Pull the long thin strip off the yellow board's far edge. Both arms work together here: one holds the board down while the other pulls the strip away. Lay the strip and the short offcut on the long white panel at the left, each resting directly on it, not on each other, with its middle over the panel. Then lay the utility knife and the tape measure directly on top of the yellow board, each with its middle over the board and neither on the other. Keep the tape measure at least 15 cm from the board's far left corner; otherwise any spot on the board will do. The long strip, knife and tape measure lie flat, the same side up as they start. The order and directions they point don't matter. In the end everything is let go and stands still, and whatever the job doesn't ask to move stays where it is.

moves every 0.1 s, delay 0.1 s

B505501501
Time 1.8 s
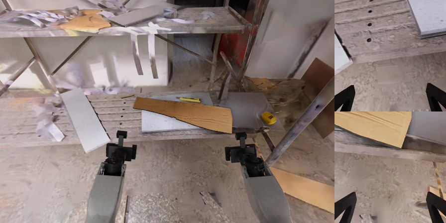C546 R585683362508561579599485502089e578653210 L444680363493559580599515498089e450653211 E500547

B510501500
B515502500
B518503500
B519504500
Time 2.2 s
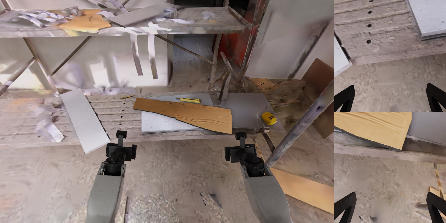C547 R583683360508561579599485502089e576653208 L442680361493559580599515498089e448653208 E500547

B519504500
B520504500
B520504500
B520504500
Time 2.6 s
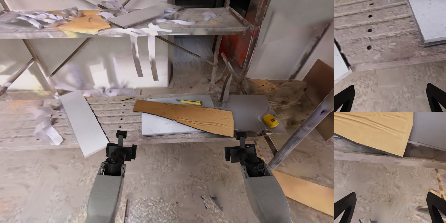C546 R588680370508561579599485502089e582650218 L447677371493559580599515498089e454650218 E500547

B520504500
B519504500
B519504500
B519504500
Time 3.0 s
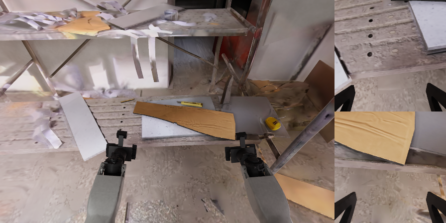C546 R587683363507561579599485503089e582653211 L446680363492559580599515499089e454653211 E500547

B520503500
B520503500
B520503500
B520504500
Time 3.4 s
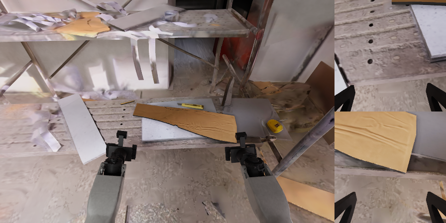C546 R586684363508561579599485502089e580654211 L445681364492559580599515499089e452654211 E500547

B519504500
B519504500
B519504500
B520504500
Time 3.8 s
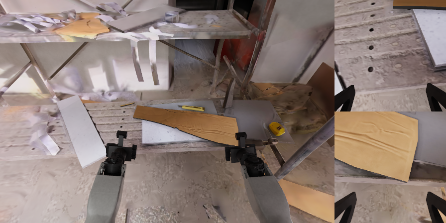C547 R582686359507561579599485503089e577656207 L441683359492559580599515499089e449656207 E500547

B520504500
B520504500
B520504500
B519504500
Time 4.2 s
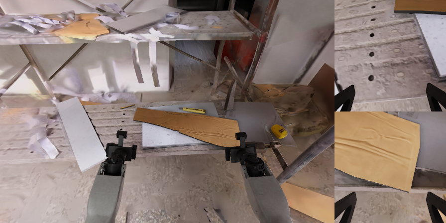C546 R586684362509561579599485501089e578654210 L445681364494559580599515497089e450654212 E500547

B519504500
B519504500
B520504500
B520504500
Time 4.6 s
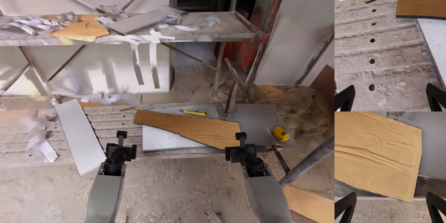C546 R589680363508561579599485502089e582650211 L448677365493559580599515498089e454650212 E500547

B520504500
B520504500
B519504500
B519504500
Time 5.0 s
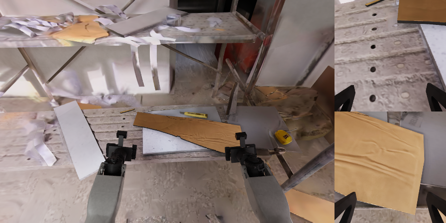C546 R585681364508561579599485502089e578651212 L444678366493559580599515498089e450651213 E500547

B519504500
B520504500
B520504500
B520504500
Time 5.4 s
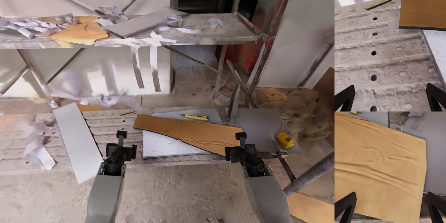C546 R586679365509561579599485501089e579650213 L446677367493559580599515497089e450650214 E500547

B520504500
B519504500
B519503500
B519503500
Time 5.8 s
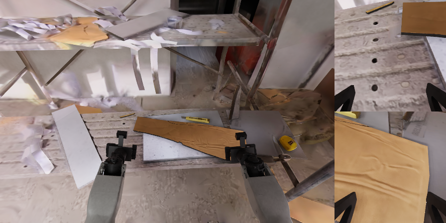C546 R587683363508561579599485502089e581654211 L446681364493559580599515498089e453654211 E500547

B520503500
B520504500
B520504500
B520504500
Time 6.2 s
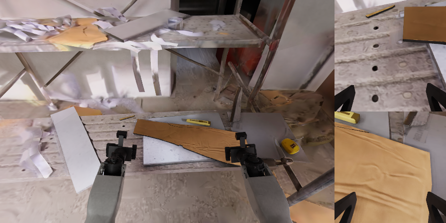C546 R586685362508561579599485502089e579655210 L445682363493559580599515498089e451655211 E500547

B520504500
B519504500
B519504501
B519504500
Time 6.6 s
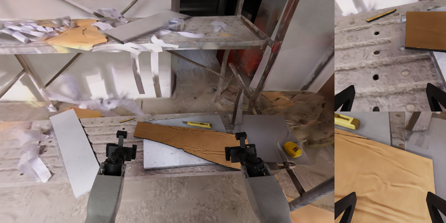C546 R584687364508561579599485502089e578658212 L444685365493559580599515498089e450658212 E500547

B519504500
B520504500
B520504500
B520504500
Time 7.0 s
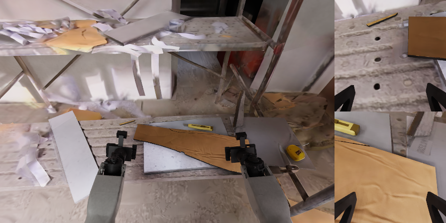C547 R584688361508561579599485502089e577658209 L443685362493559580599515498089e449658210 E500547

B520504500
B520504500
B519504500
B519504500
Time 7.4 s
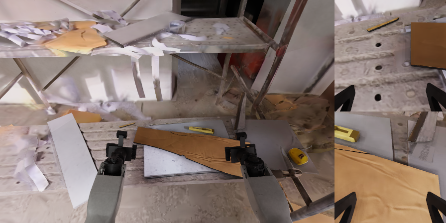C547 R589679361508561579599485502089e582650209 L448677362493559580599515498089e454650210 E500547

B519504500
B520504500
B520504500
B520504500
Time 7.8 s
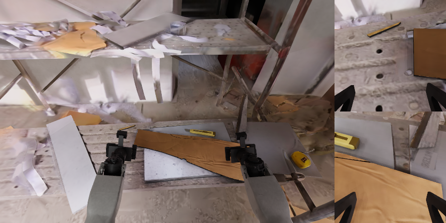C546 R591680362508561579599485502089e585651210 L450678363493559580599515498089e456651211 E500547

B520504500
B519504500
B519503500
B519503500
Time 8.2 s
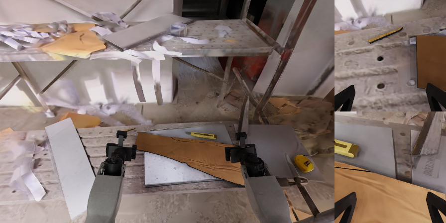C547 R584684362508561579599485502089e578654210 L443681363493559580599515498089e450654211 E500547

B520503500
B520504500
B520504500
B520504500
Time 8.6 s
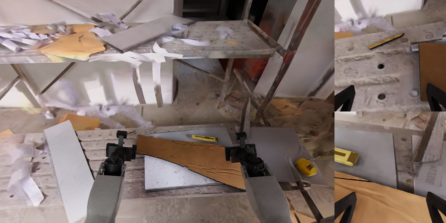C547 R586686360508561579599485501089e579656208 L446683362493559580599515498089e451656209 E500547

B520504500
B519504500
B519504500
B519504500
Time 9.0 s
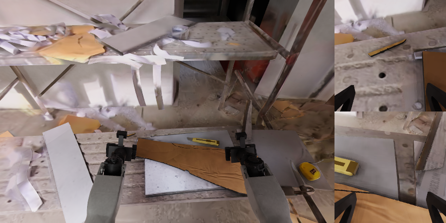C546 R586683364508561579599485501089e579653212 L445680366493559580599515498089e451653214 E500547

B519504500
B515503500
B510502500
B505502500
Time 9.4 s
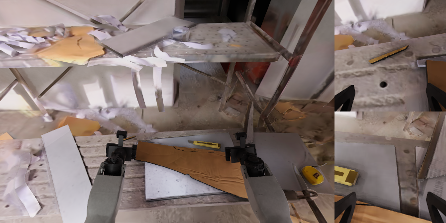C547 R583685358508561579599485502089e577655206 L442682359493559580599515499089e449655206 E500547

hold
hold
hold
R493504494499501503500 L513497500498509500492
R487508489498502506500 L526495501495518499492
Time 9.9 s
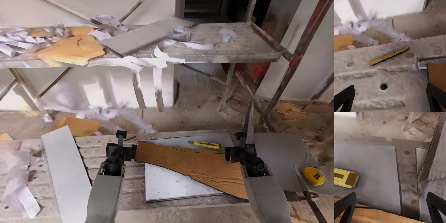C547 R587683361508561579599485502089e579653209 L447680363495560580599514496087e450653211 E500547

R482512484497502508500 L532492502493526500484
R479515482497502509500 L529488505494527501489
R480514482497502509500 L529486506494529501483
R481513483497503509500 L530488505493530501490
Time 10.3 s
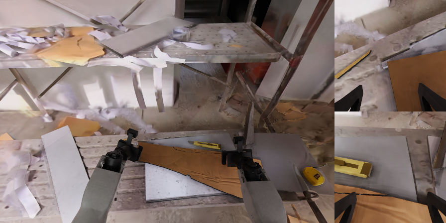C547 R581687356504564577600495500089e574653206 L462679362523566571592510462067e435650216 E500547

R485512486498502507500 L527490505493530501484
R488512489498501505500 L525489507493529501490
R494511492e503499493 L523488510495526502485
R498510494e508499494 L524488510495524503491
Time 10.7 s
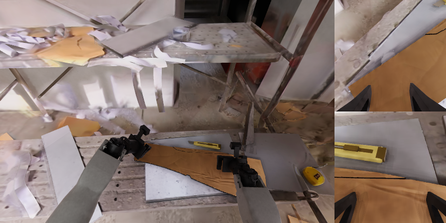C547 R574692351500566575600504497089e568653202 L477677361548573548568503427046e418642232 E500547

R502511495 L535489509496523508486
R503512495 L545488509497522513491
R501509496 L552488508497525517485e509473566
R501507496 L556488509496527520490e517468574
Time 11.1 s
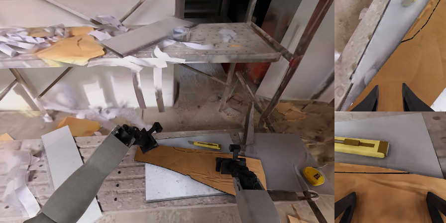C547 R574694351499565576600505497089e570653200 L489676362552580529545502411027e415635248 E500547

R501505496 L558489510496530523485e525463581
R501505497e509500498 L560490510495534525491e535458586
R501505497e510500498 L560492509495536527486e543455586
R502504497 L559492510495537528491e551453585
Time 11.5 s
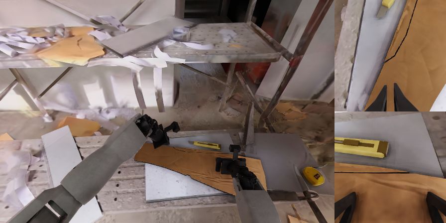C547 R574694351499565576600505497089e571653200 L503676362544589513522503403004e420628265 E500547

R501504497 L554498511497530523500e552462570
R501504497 L549503511498522518500e551473554
R501504497 L537506510499515513500e542483536
R501503498 L524506509501507506500e528493518
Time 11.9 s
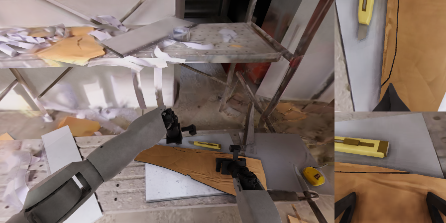C547 R574694351499565576600505497089e572653200 L517679363527596500497501400000e430621280 E500547

R500503498 L509502505
R500503498 L497504500
R500503498 L494504500
R500502498 L497502500
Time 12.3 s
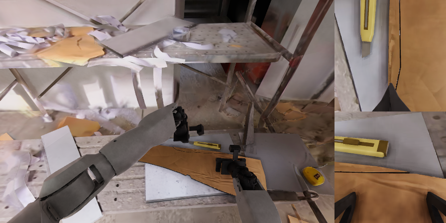C547 R574694350499565576600505497089e572653200 L522679365525597500492502400000e437619284 E500547

R500502499
R501502499
R501502499
R500502499
R500502498
R500502499
R500502499
R501502499
R501502499
R500502499 L499511498499502500500
R500502499 L497523497499504500500
R501502499 L498529496
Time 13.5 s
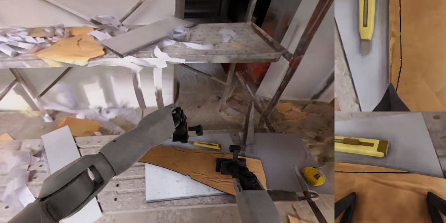C547 R574694350499565576600505497089e572653200 L521681365525597499491502400000e437620284 E500547

R501502499 L500528495
R500502499 L505520496
L505514498
R501502499 L504511499
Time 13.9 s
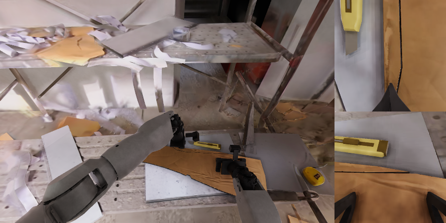C547 R574694350499565576600505497089e572653200 L519691364524597498490501401000e439622282 E500547

R501502499 L503510499
R500502499 L503507502
L503504506
L504503511
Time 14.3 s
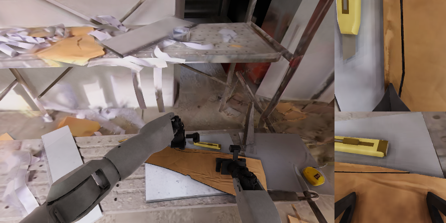C547 R574694350499565576600505497089e572653200 L520694365524597498489501401000e441622282 E500547

L504503514
L504501516
L504501517
L500502513
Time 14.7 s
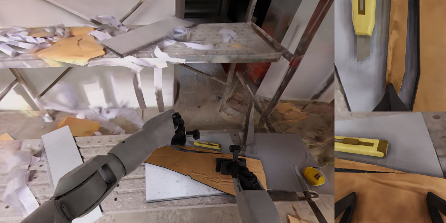C547 R574694350499565576600505497089e572653200 L521694370525597497489499401000e445621285 E500547

L496501510
L496495505
L497487503
L497482500500500500529
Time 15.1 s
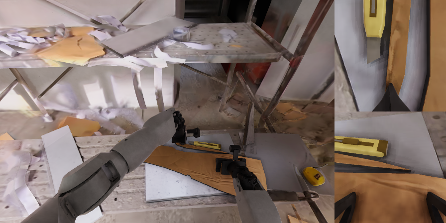C547 R574694350499565576600505497089e572653200 L521694372525597497489500401000e447620286 E500547

L498480498500500500529
R500502499 L499490499500500500522
L500501500
L499504500
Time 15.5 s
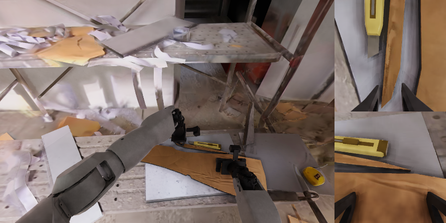C547 R574694350499565576600505497089e572653200 L520690371525597498489500401027e444619286 E500547

L500501499
hold
hold
L502499499
L502499499
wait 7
L502505500501506500500
L504510500502512500500
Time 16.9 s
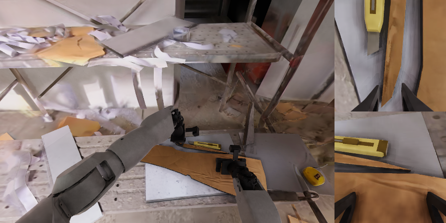C547 R574694350499565576600505497089e572653200 L520690371525597497488500401027e444619286 E500547

L502513501501508501500
L503511502
L502504503501500500494
L501500502501500500494
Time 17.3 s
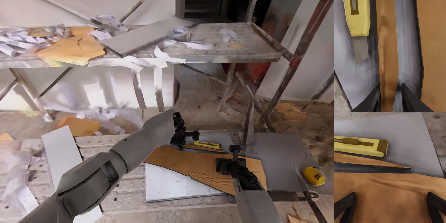C547 R574694350499565576600505497089e572653200 L521695370524597495479500402027e446620286 E500547

L500499502500500500489
L500499502500500500489
L500499501500500500490
L500499501500500500493
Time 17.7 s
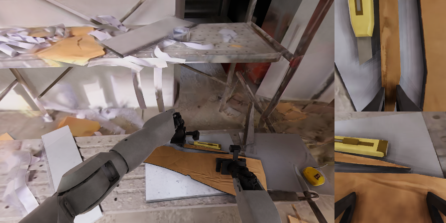C547 R574694350499565576600505497089e572653200 L521695371524597496479501402013e447619286 E500547

L500499501500500500495
L500499501500500500495
L495498501500500500504
L490497502
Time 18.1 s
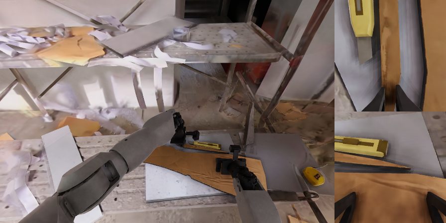C547 R574694350499565576600505497089e572653200 L521695371524597496479501402013e446619286 E500547

L485491503
L481486504
L480480507
L480477508
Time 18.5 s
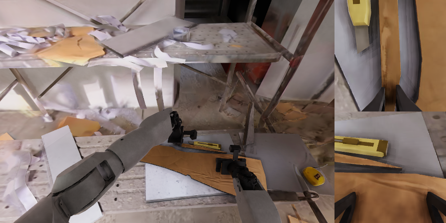C547 R574694350499565576600505497089e572653200 L517693371524597496478501402013e443619286 E500547

L488483506
L494492503
L499498500
hold
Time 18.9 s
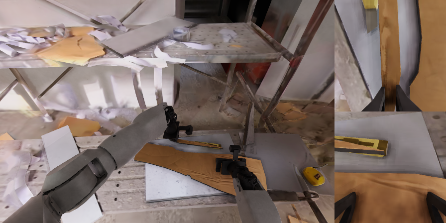C547 R574694350499565576600505497089e572653200 L512687374524597497479502402013e438617287 E500547

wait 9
R500494505 L489492497
R500487512 L477485495
R506476515502500499500 L455484491500502500500
R513466518506501498500 L435489489501502501500
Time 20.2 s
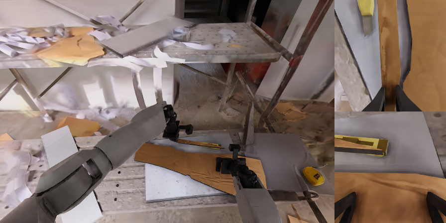C547 R574694351499568573600504497089e572653201 L510682371525597496477502403013e433616285 E500547

R532458515508504497500 L424498484500503501500
R546454511510507497500 L422503481499504501500
R557462504509513498500 L424504480499504501500
R560475497506516499500 L426503481500504501500
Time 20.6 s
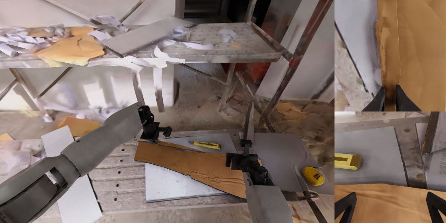C547 R590685352509565575599499488089e575653202 L483681366525597495472502404013e413613278 E500547

R559483494504517501500e496500501 L428502482500504501500
R554482495505517501500e496500504 L428502482500504501500
R556481496506517500500 L427502482499504500500
R560480495506518500500 L426501481499504500500
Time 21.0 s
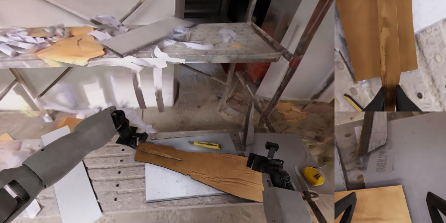C547 R616684345529565570593497464089e574653202 L457681359524597493465502406013e396608267 E500547

R558482494506519501500 L426501482500504501500
R557482495506520501500 L427501481500504501500e470487470
R554485491503521503500e498500522 L428501481500504501500e474487472
R554486488502521505500e502500524 L429504479500504501500
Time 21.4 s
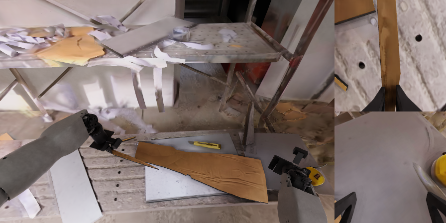C547 R642684336548566558578497438089e570654206 L430680353524597492459502409013e384602257 E500547

R550488484501520505500 L428505478499504501500
R552488480500523505500 L426502480499503500500
R535489488501518505500 L427499483500503500500
R519491500503512504500e504498519 L428499483500504501500
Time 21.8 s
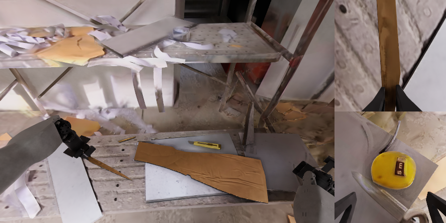C547 R665685323559572536555495417089e570654214 L403681345523596488452501412013e376597249 E500547

R510493510505505502500e514499506 L430501482500504501500
R511496511505502499500 L432502482500504500500
R512491508505502497500 L442509484
R504488510505501498500 L452516487500501501500
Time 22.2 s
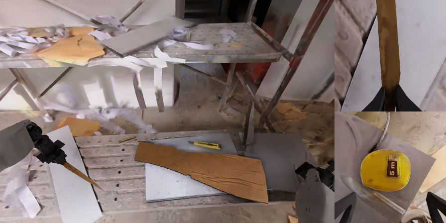C547 R668688322558576531550497413089e572653218 L377681338523596487447501415013e371592244 E500547

R502485511505500499500e509500498 L471525491
R501485511505500499500e510500497 L486531495
R502486510505500498500 L500528498
R507484508505502497500 L505522499
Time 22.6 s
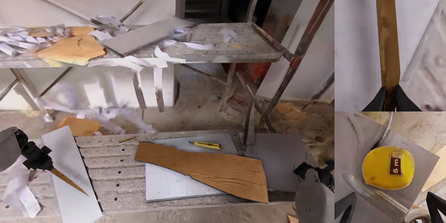C547 R667689323557576531550498414089e574653217 L364689335521597487447500415013e372593244 E500547

R501489508504500499500 L503511500500501499526
R498493507 L501504500500500500526
R499497503 L499501500500500500517
Re506500497
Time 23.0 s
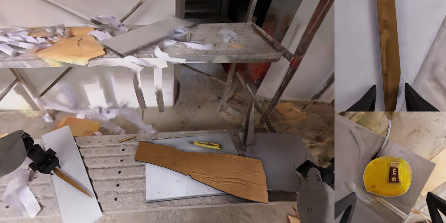C547 R668686324559574533549499413089e574653217 L367694335522597487446501416036e374596246 E500547

hold
hold
hold
hold
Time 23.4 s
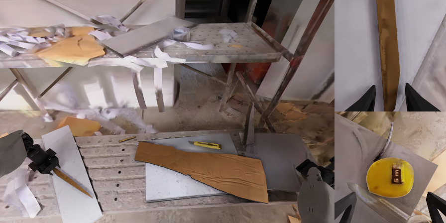C547 R668685325559573534550500413089e575653216 L366694335522597486446501416037e374596246 E500547

hold
L508490504
L515480509
L532473519500494500500
L542469530501488500500
L553477537502483499500
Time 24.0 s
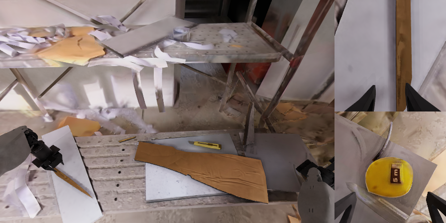C547 R668686324559573534550500413089e575653216 L374688339522597487452499412037e374595247 E500547

L557488538501480500500
L565497537500480499500
L569498537500480499500
L566497537500480499496
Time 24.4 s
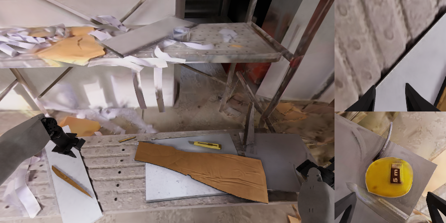C547 R668686324559573534550500413089e575653216 L394683354524597495479500402037e379598253 E500547

L564494538501480499500
L564493540501479499495
L565494539501479499500
L562496536501480499500
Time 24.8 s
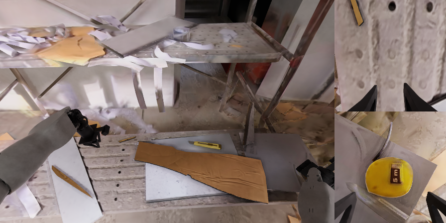C547 R668685324559573534550500413089e575653216 L416682367523597502510500401032e389605261 E500547

L557497533501480499500
L542504525500488499500e532516519
L532509518500497499500e529513516
L519513509
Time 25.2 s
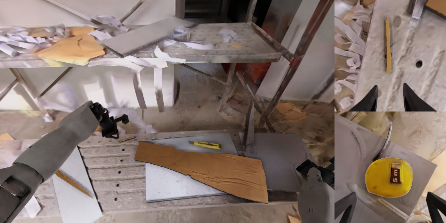C547 R668686324559573534550500413089e575653216 L435683379523597509532501405031e400611269 E500547

L513513503
L503507501
L500502501
hold
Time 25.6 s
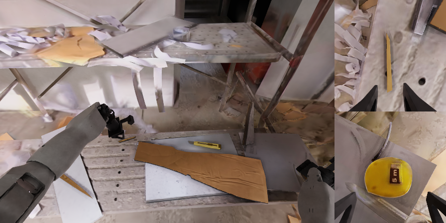C547 R668686324559573534550500413089e575653217 L440687381523597508531500405031e406613272 E500547

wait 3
R503508504500503501500 L503507501
R506517508500506501500 L506515503
R508520511500505501500 L507518503
R508516513500503500500 L512517502
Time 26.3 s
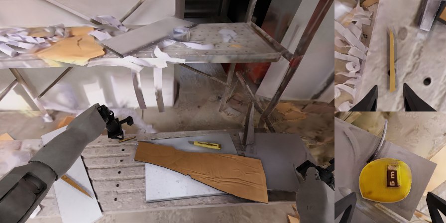C547 R671690325560574531545500411089e576653219 L439690381522597508532501405031e407614272 E500547

R509514509 L509514502
R511513507 L507512502
R511510506 L504511501
R512510506 L505510501
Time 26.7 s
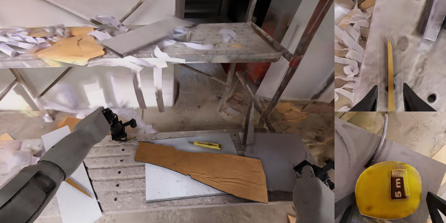C547 R674696328561574529543500410089e578652223 L441695382523597508531501405031e411616274 E500547

R507505505500500500494 L504506501500500499494
R503501503500500500494 L503503500500500499494
R500498502500500500489 L502500500500500500489
R500499502500500500489 L501500500500500500489
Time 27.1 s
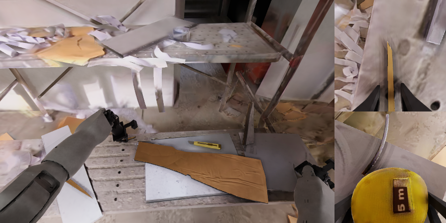C547 R676699329561574529543500410084e580652225 L442698382523597508531501405024e413616274 E500547

R499499502500500500494 L501500500500500500489
R499498502501500500494 L501500500500500500492
R500498502500500500494 L501500500500500500493
R501498501500500500504 L501500500500500500495
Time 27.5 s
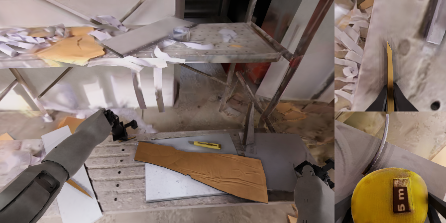C547 R676699329561574529543500410084e580652225 L442698382523597508531501405007e413616274 E500547

R500498502 L501500500500500500495
L501500500500500500495
L500500500500500500495
L500500500500500500495
R501490500 L500492500500500500504
R500481500 L500484500
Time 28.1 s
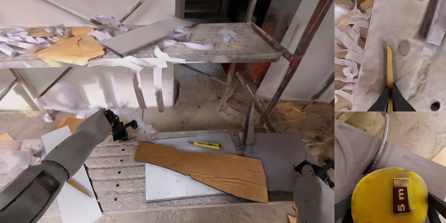C547 R676698330560574529543500410084e580652225 L443697382523597508531501405005e413616274 E500547

R501476500 L499479500
R501476501 L496477501
R501486500 L494485501
R500494500 L495492501
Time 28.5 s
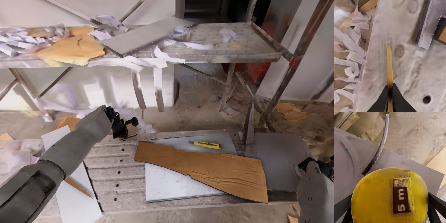C547 R676690330561574529543500410084e579652226 L444691382523597509531501405005e411615274 E500547

L498498500
R500502499 L498499499
R500501499 L498499499
L498499499
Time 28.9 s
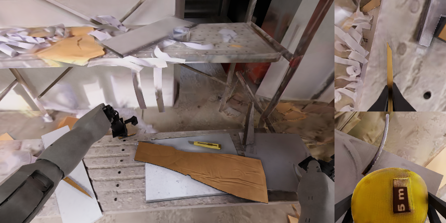C547 R676689330560574529543500410084e579652226 L443690383523597509531502405005e410614274 E500547

hold
hold
hold
hold
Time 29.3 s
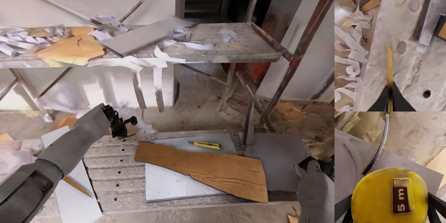C547 R676689330560574529543500410084e578652226 L443690383523597509531501405005e409614274 E500547

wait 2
R489494499 L488495495
R478489498 L476491490
R460487499501493500500 L453490482500505500500
R444492501500486500500 L437495474500510501500
R436498496500481500500 L427501469499512502500
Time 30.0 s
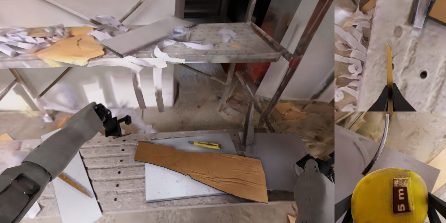C547 R667683331560573533548501412084e575653222 L434685379525596508525502403005e402612270 E500547

R439502491499481500500 L427502469499513501500
R439503490499480500500 L431502470500513501500
R441501491499480499500e516497448 L431502470500513501500
R442499493500480498500e525495451 L430503469499514501500
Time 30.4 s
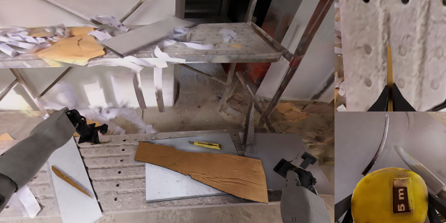C547 R639685329547574548571501429084e571653204 L407685368525597504506502400005e389606261 E500547

R443499493500479498500 L430503470499513501500
R445500492500480498500 L437504473499512501500
R443499494500479499500 L444507474499512501500
R442499496500479500500e533491477 L460515481499507501500
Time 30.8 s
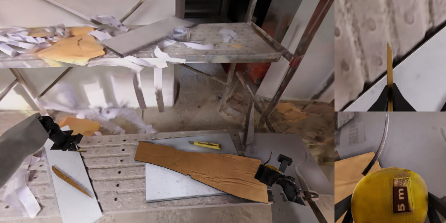C547 R614685328532574560588500453084e580651188 L382685357525597499487502401005e382601256 E500547

R445499496500480499500e538490483 L473522487
R454501497501483498500 L490523493
R461504498501485498500 L502521497
R472510499500492499500 L506513500500500499525
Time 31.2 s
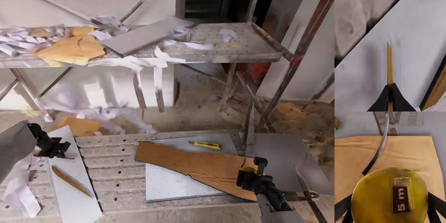C547 R591686326515574566598500478084e590648182 L370692352524597496484500401005e382601255 E500547

R479514499e508498501 L504506500500500499525
R490515500e510498503 L502502500500500500517
R495513502 L501502500
R504505503501500500514 L501502500
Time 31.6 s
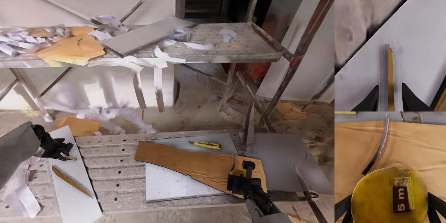C547 R583691325512574566598500483084e593647182 L372694352524597496483500401028e383602256 E500547

R502503501500500500506 L501502500
R500503499500500500505
R500502499e507498501
R500503499e507498501
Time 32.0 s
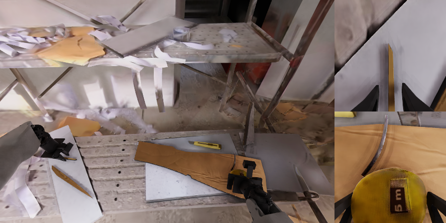C547 R583691326512573567598500482089e595647182 L372694352524597496484500401028e383602256 E500547

R500502500
hold
hold
hold
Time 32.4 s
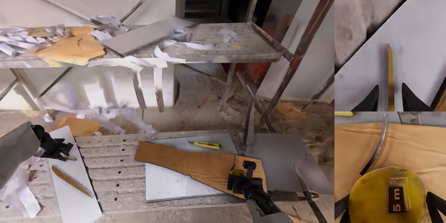C547 R584692326512573567598500483089e597647182 L372694352524597496484500401028e383602256 E500547

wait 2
R498492494 L506487500
R496484488 L512475501
R494477484 L529464504
R496479481e511492486 L537458505
R496474481503500500500e517489482 L554469507501501498500
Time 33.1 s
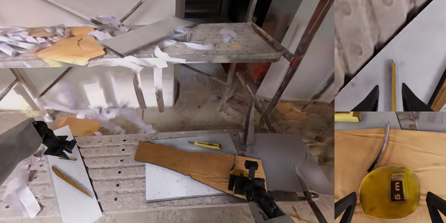C547 R583685323512572568598500482089e597645179 L380686353524597496484500401028e380600253 E500547

R496470482507498498500 L564484508
R500471483508499497500 L571497506499501498504
R499475484507500498500 L575501504499501497504
R499486490503500499500 L576500507500502497505
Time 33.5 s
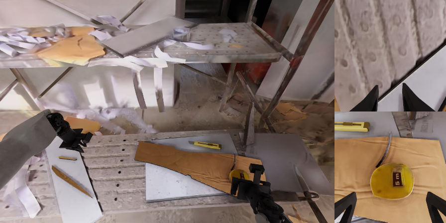C547 R581674317513566574599500483089e602642172 L403679356526597497485501401030e380600253 E500547

R499495495 L573498507
Re510497502 L573498508500501498500
Re511497502 L573497509e527521516
L574494511500501497500e531521518
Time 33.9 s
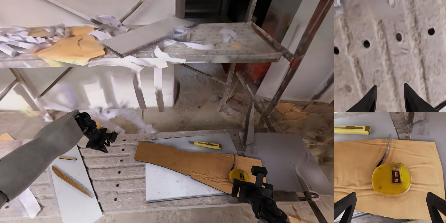C547 R580672315513565575599500483089e603640169 L430680358527596496484500401033e387606257 E500547

L576495510500501496500
L576497507499501497505
L574497508500501498505
L575493511
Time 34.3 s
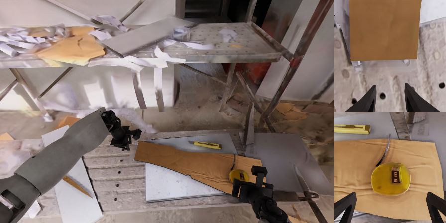C547 R581672315513565575599499483089e605640170 L457681361530595495485500401036e399614264 E500547

L574492511501501497500
L575493510500501497500
Re506498501 L574494510
Re506498501 L574495510500500498505
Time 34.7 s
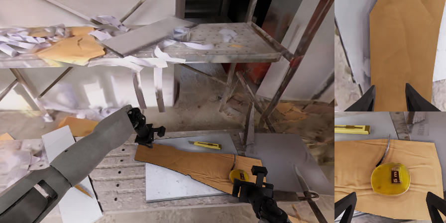C547 R581672315513565575599499483089e605639170 L485680363532595495484500401037e414618272 E500547

L575493510501500497505
L574493510501501497500
L574494509
L574493510500500498500
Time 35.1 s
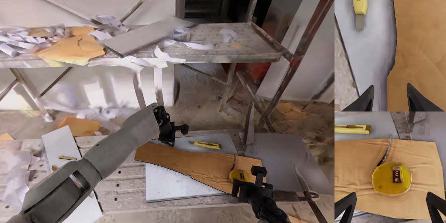C547 R580672315513565575599499483089e606639170 L512680366534594495484500401041e432621280 E500547

L576492510500500497500
L571493509500501497505
L566496508500501498505
L550501506
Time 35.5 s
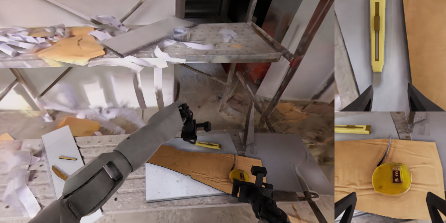C547 R580672315513565575599499483089e606639170 L538680369537593494484500401044e452620286 E500547

L538506505
L522509502
L508511502
L502505501
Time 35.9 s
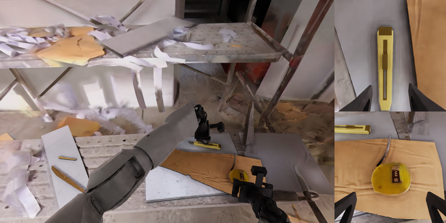C547 R580672315513565575599499483089e606639170 L552683370537593494483500401045e466619288 E500547

hold
L501498501
L500498502
L500498502
L500498501
hold
L502510503
L505521505
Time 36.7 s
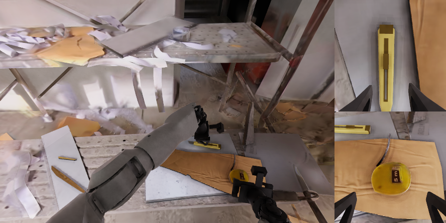C547 R580672315513565575599499483089e606639170 L551684371537593494484500401045e467619288 E500547

L507523504500500500500
L511517500
L510514499
L508513499
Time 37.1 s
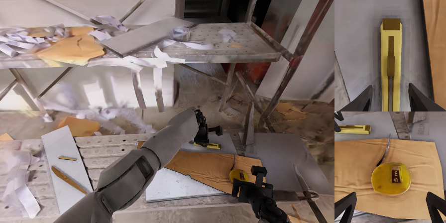C547 R580672315513565575599499483089e606639170 L553693372537593494484501401045e473618288 E500547

L505507499500501500494
L502502500500501500494
L501499500500500500489
L502498500500500500489
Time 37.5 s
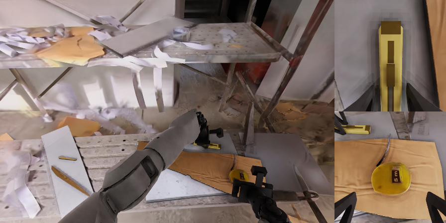C547 R580672315513565575599499483089e606639170 L554696372537593494483501401038e476618288 E500547

L501499500500500500489
L501499500500500500489
L501499500500500500489
L501499500500500500489
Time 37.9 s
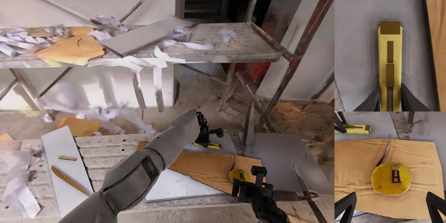C547 R580672315513565575599499483089e606639170 L554696372537593494483501401025e476618288 E500547

L501499500500500500494
L500499500500500500494
L500491500500500500494
L500484501500500500505
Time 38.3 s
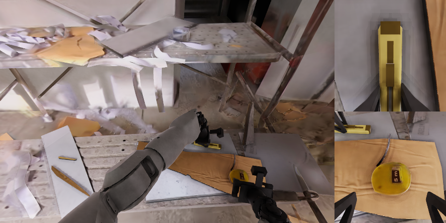C547 R580672315513565575599499483089e606639170 L555695372537593494483501401024e475618288 E500547

L500478501
L497478502
L495487503
L495496502
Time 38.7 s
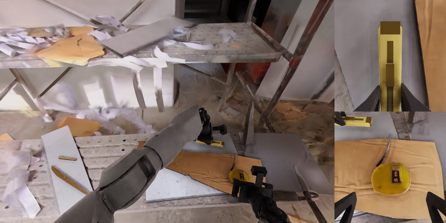C547 R580672315513565575599499483089e606639170 L556688372538593495482501402025e473618288 E500547

L497500501
L498501500
L498501500
hold
L492495492
L486491484
L472492473500501500500
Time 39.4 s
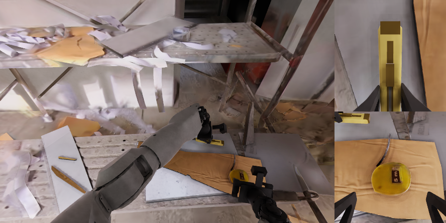C547 R580672315513565575599499483089e606639170 L555684371538592495482502402025e469619288 E500547

L463499462499502501500
L455505455499503502500
L454507453499503502500
L461510459
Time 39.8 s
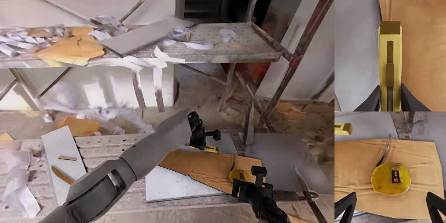C547 R580672315513565575599499483089e606639170 L543682357537593494480502402025e450625281 E500547

L467513465
L479520478
L490524486
L499520495
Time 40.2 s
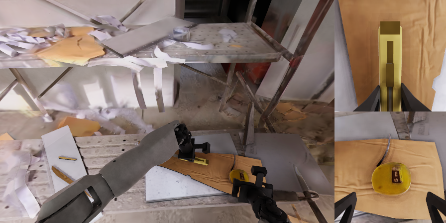C547 R580672315513565575599499483089e606639170 L531688345536593492479500402025e436629273 E500547

L501515497
L502507500501501500522
L503502500501501500522
L502500500500501500515
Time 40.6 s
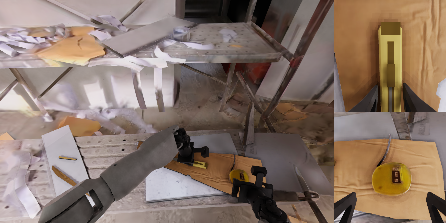C547 R580672315513565575599499483089e606639170 L531692345536593492478500402037e437630271 E500547

hold
hold
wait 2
L500487499
L500473500
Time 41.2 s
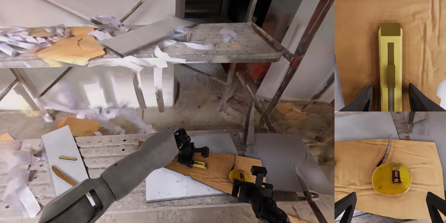C547 R580672315513565575599499483089e606639170 L531692345536593492478500402045e436630271 E500547

L487459504501500500514
L474454510502499500514
L464462513501498500519
L465472512501498501513
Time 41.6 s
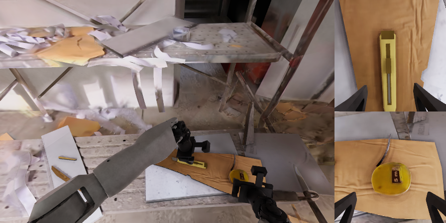C547 R580672315513565575599499483089e606639170 L528678345536593492477501403060e431627273 E500547

L479487505500499501507
L492495501
hold
L501499498
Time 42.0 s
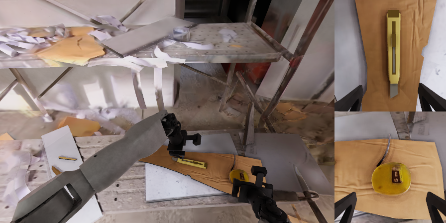C547 R580672315513565575599499483089e606639170 L520672348535593494478502402069e425624274 E500547

hold
hold
hold
hold
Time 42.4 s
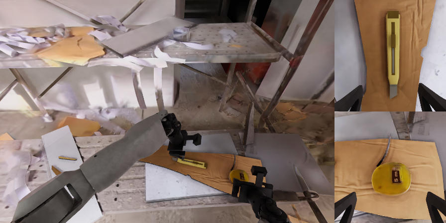C547 R580672315513565575599499483089e606639170 L520672348535593494478501402069e425624274 E500547

hold
hold
hold
hold
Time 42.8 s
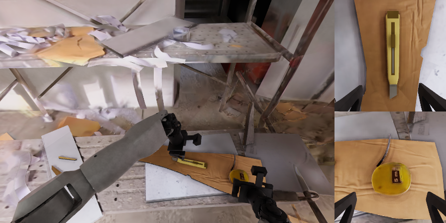C547 R580672315513565575599499483089e606639170 L520672348535593493478501402069e425624274 E500547

hold
hold
hold
hold
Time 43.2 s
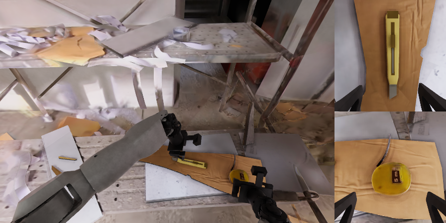C547 R580672315513565575599499483089e606639170 L520672348535593493478501402069e425624274 E500547

done
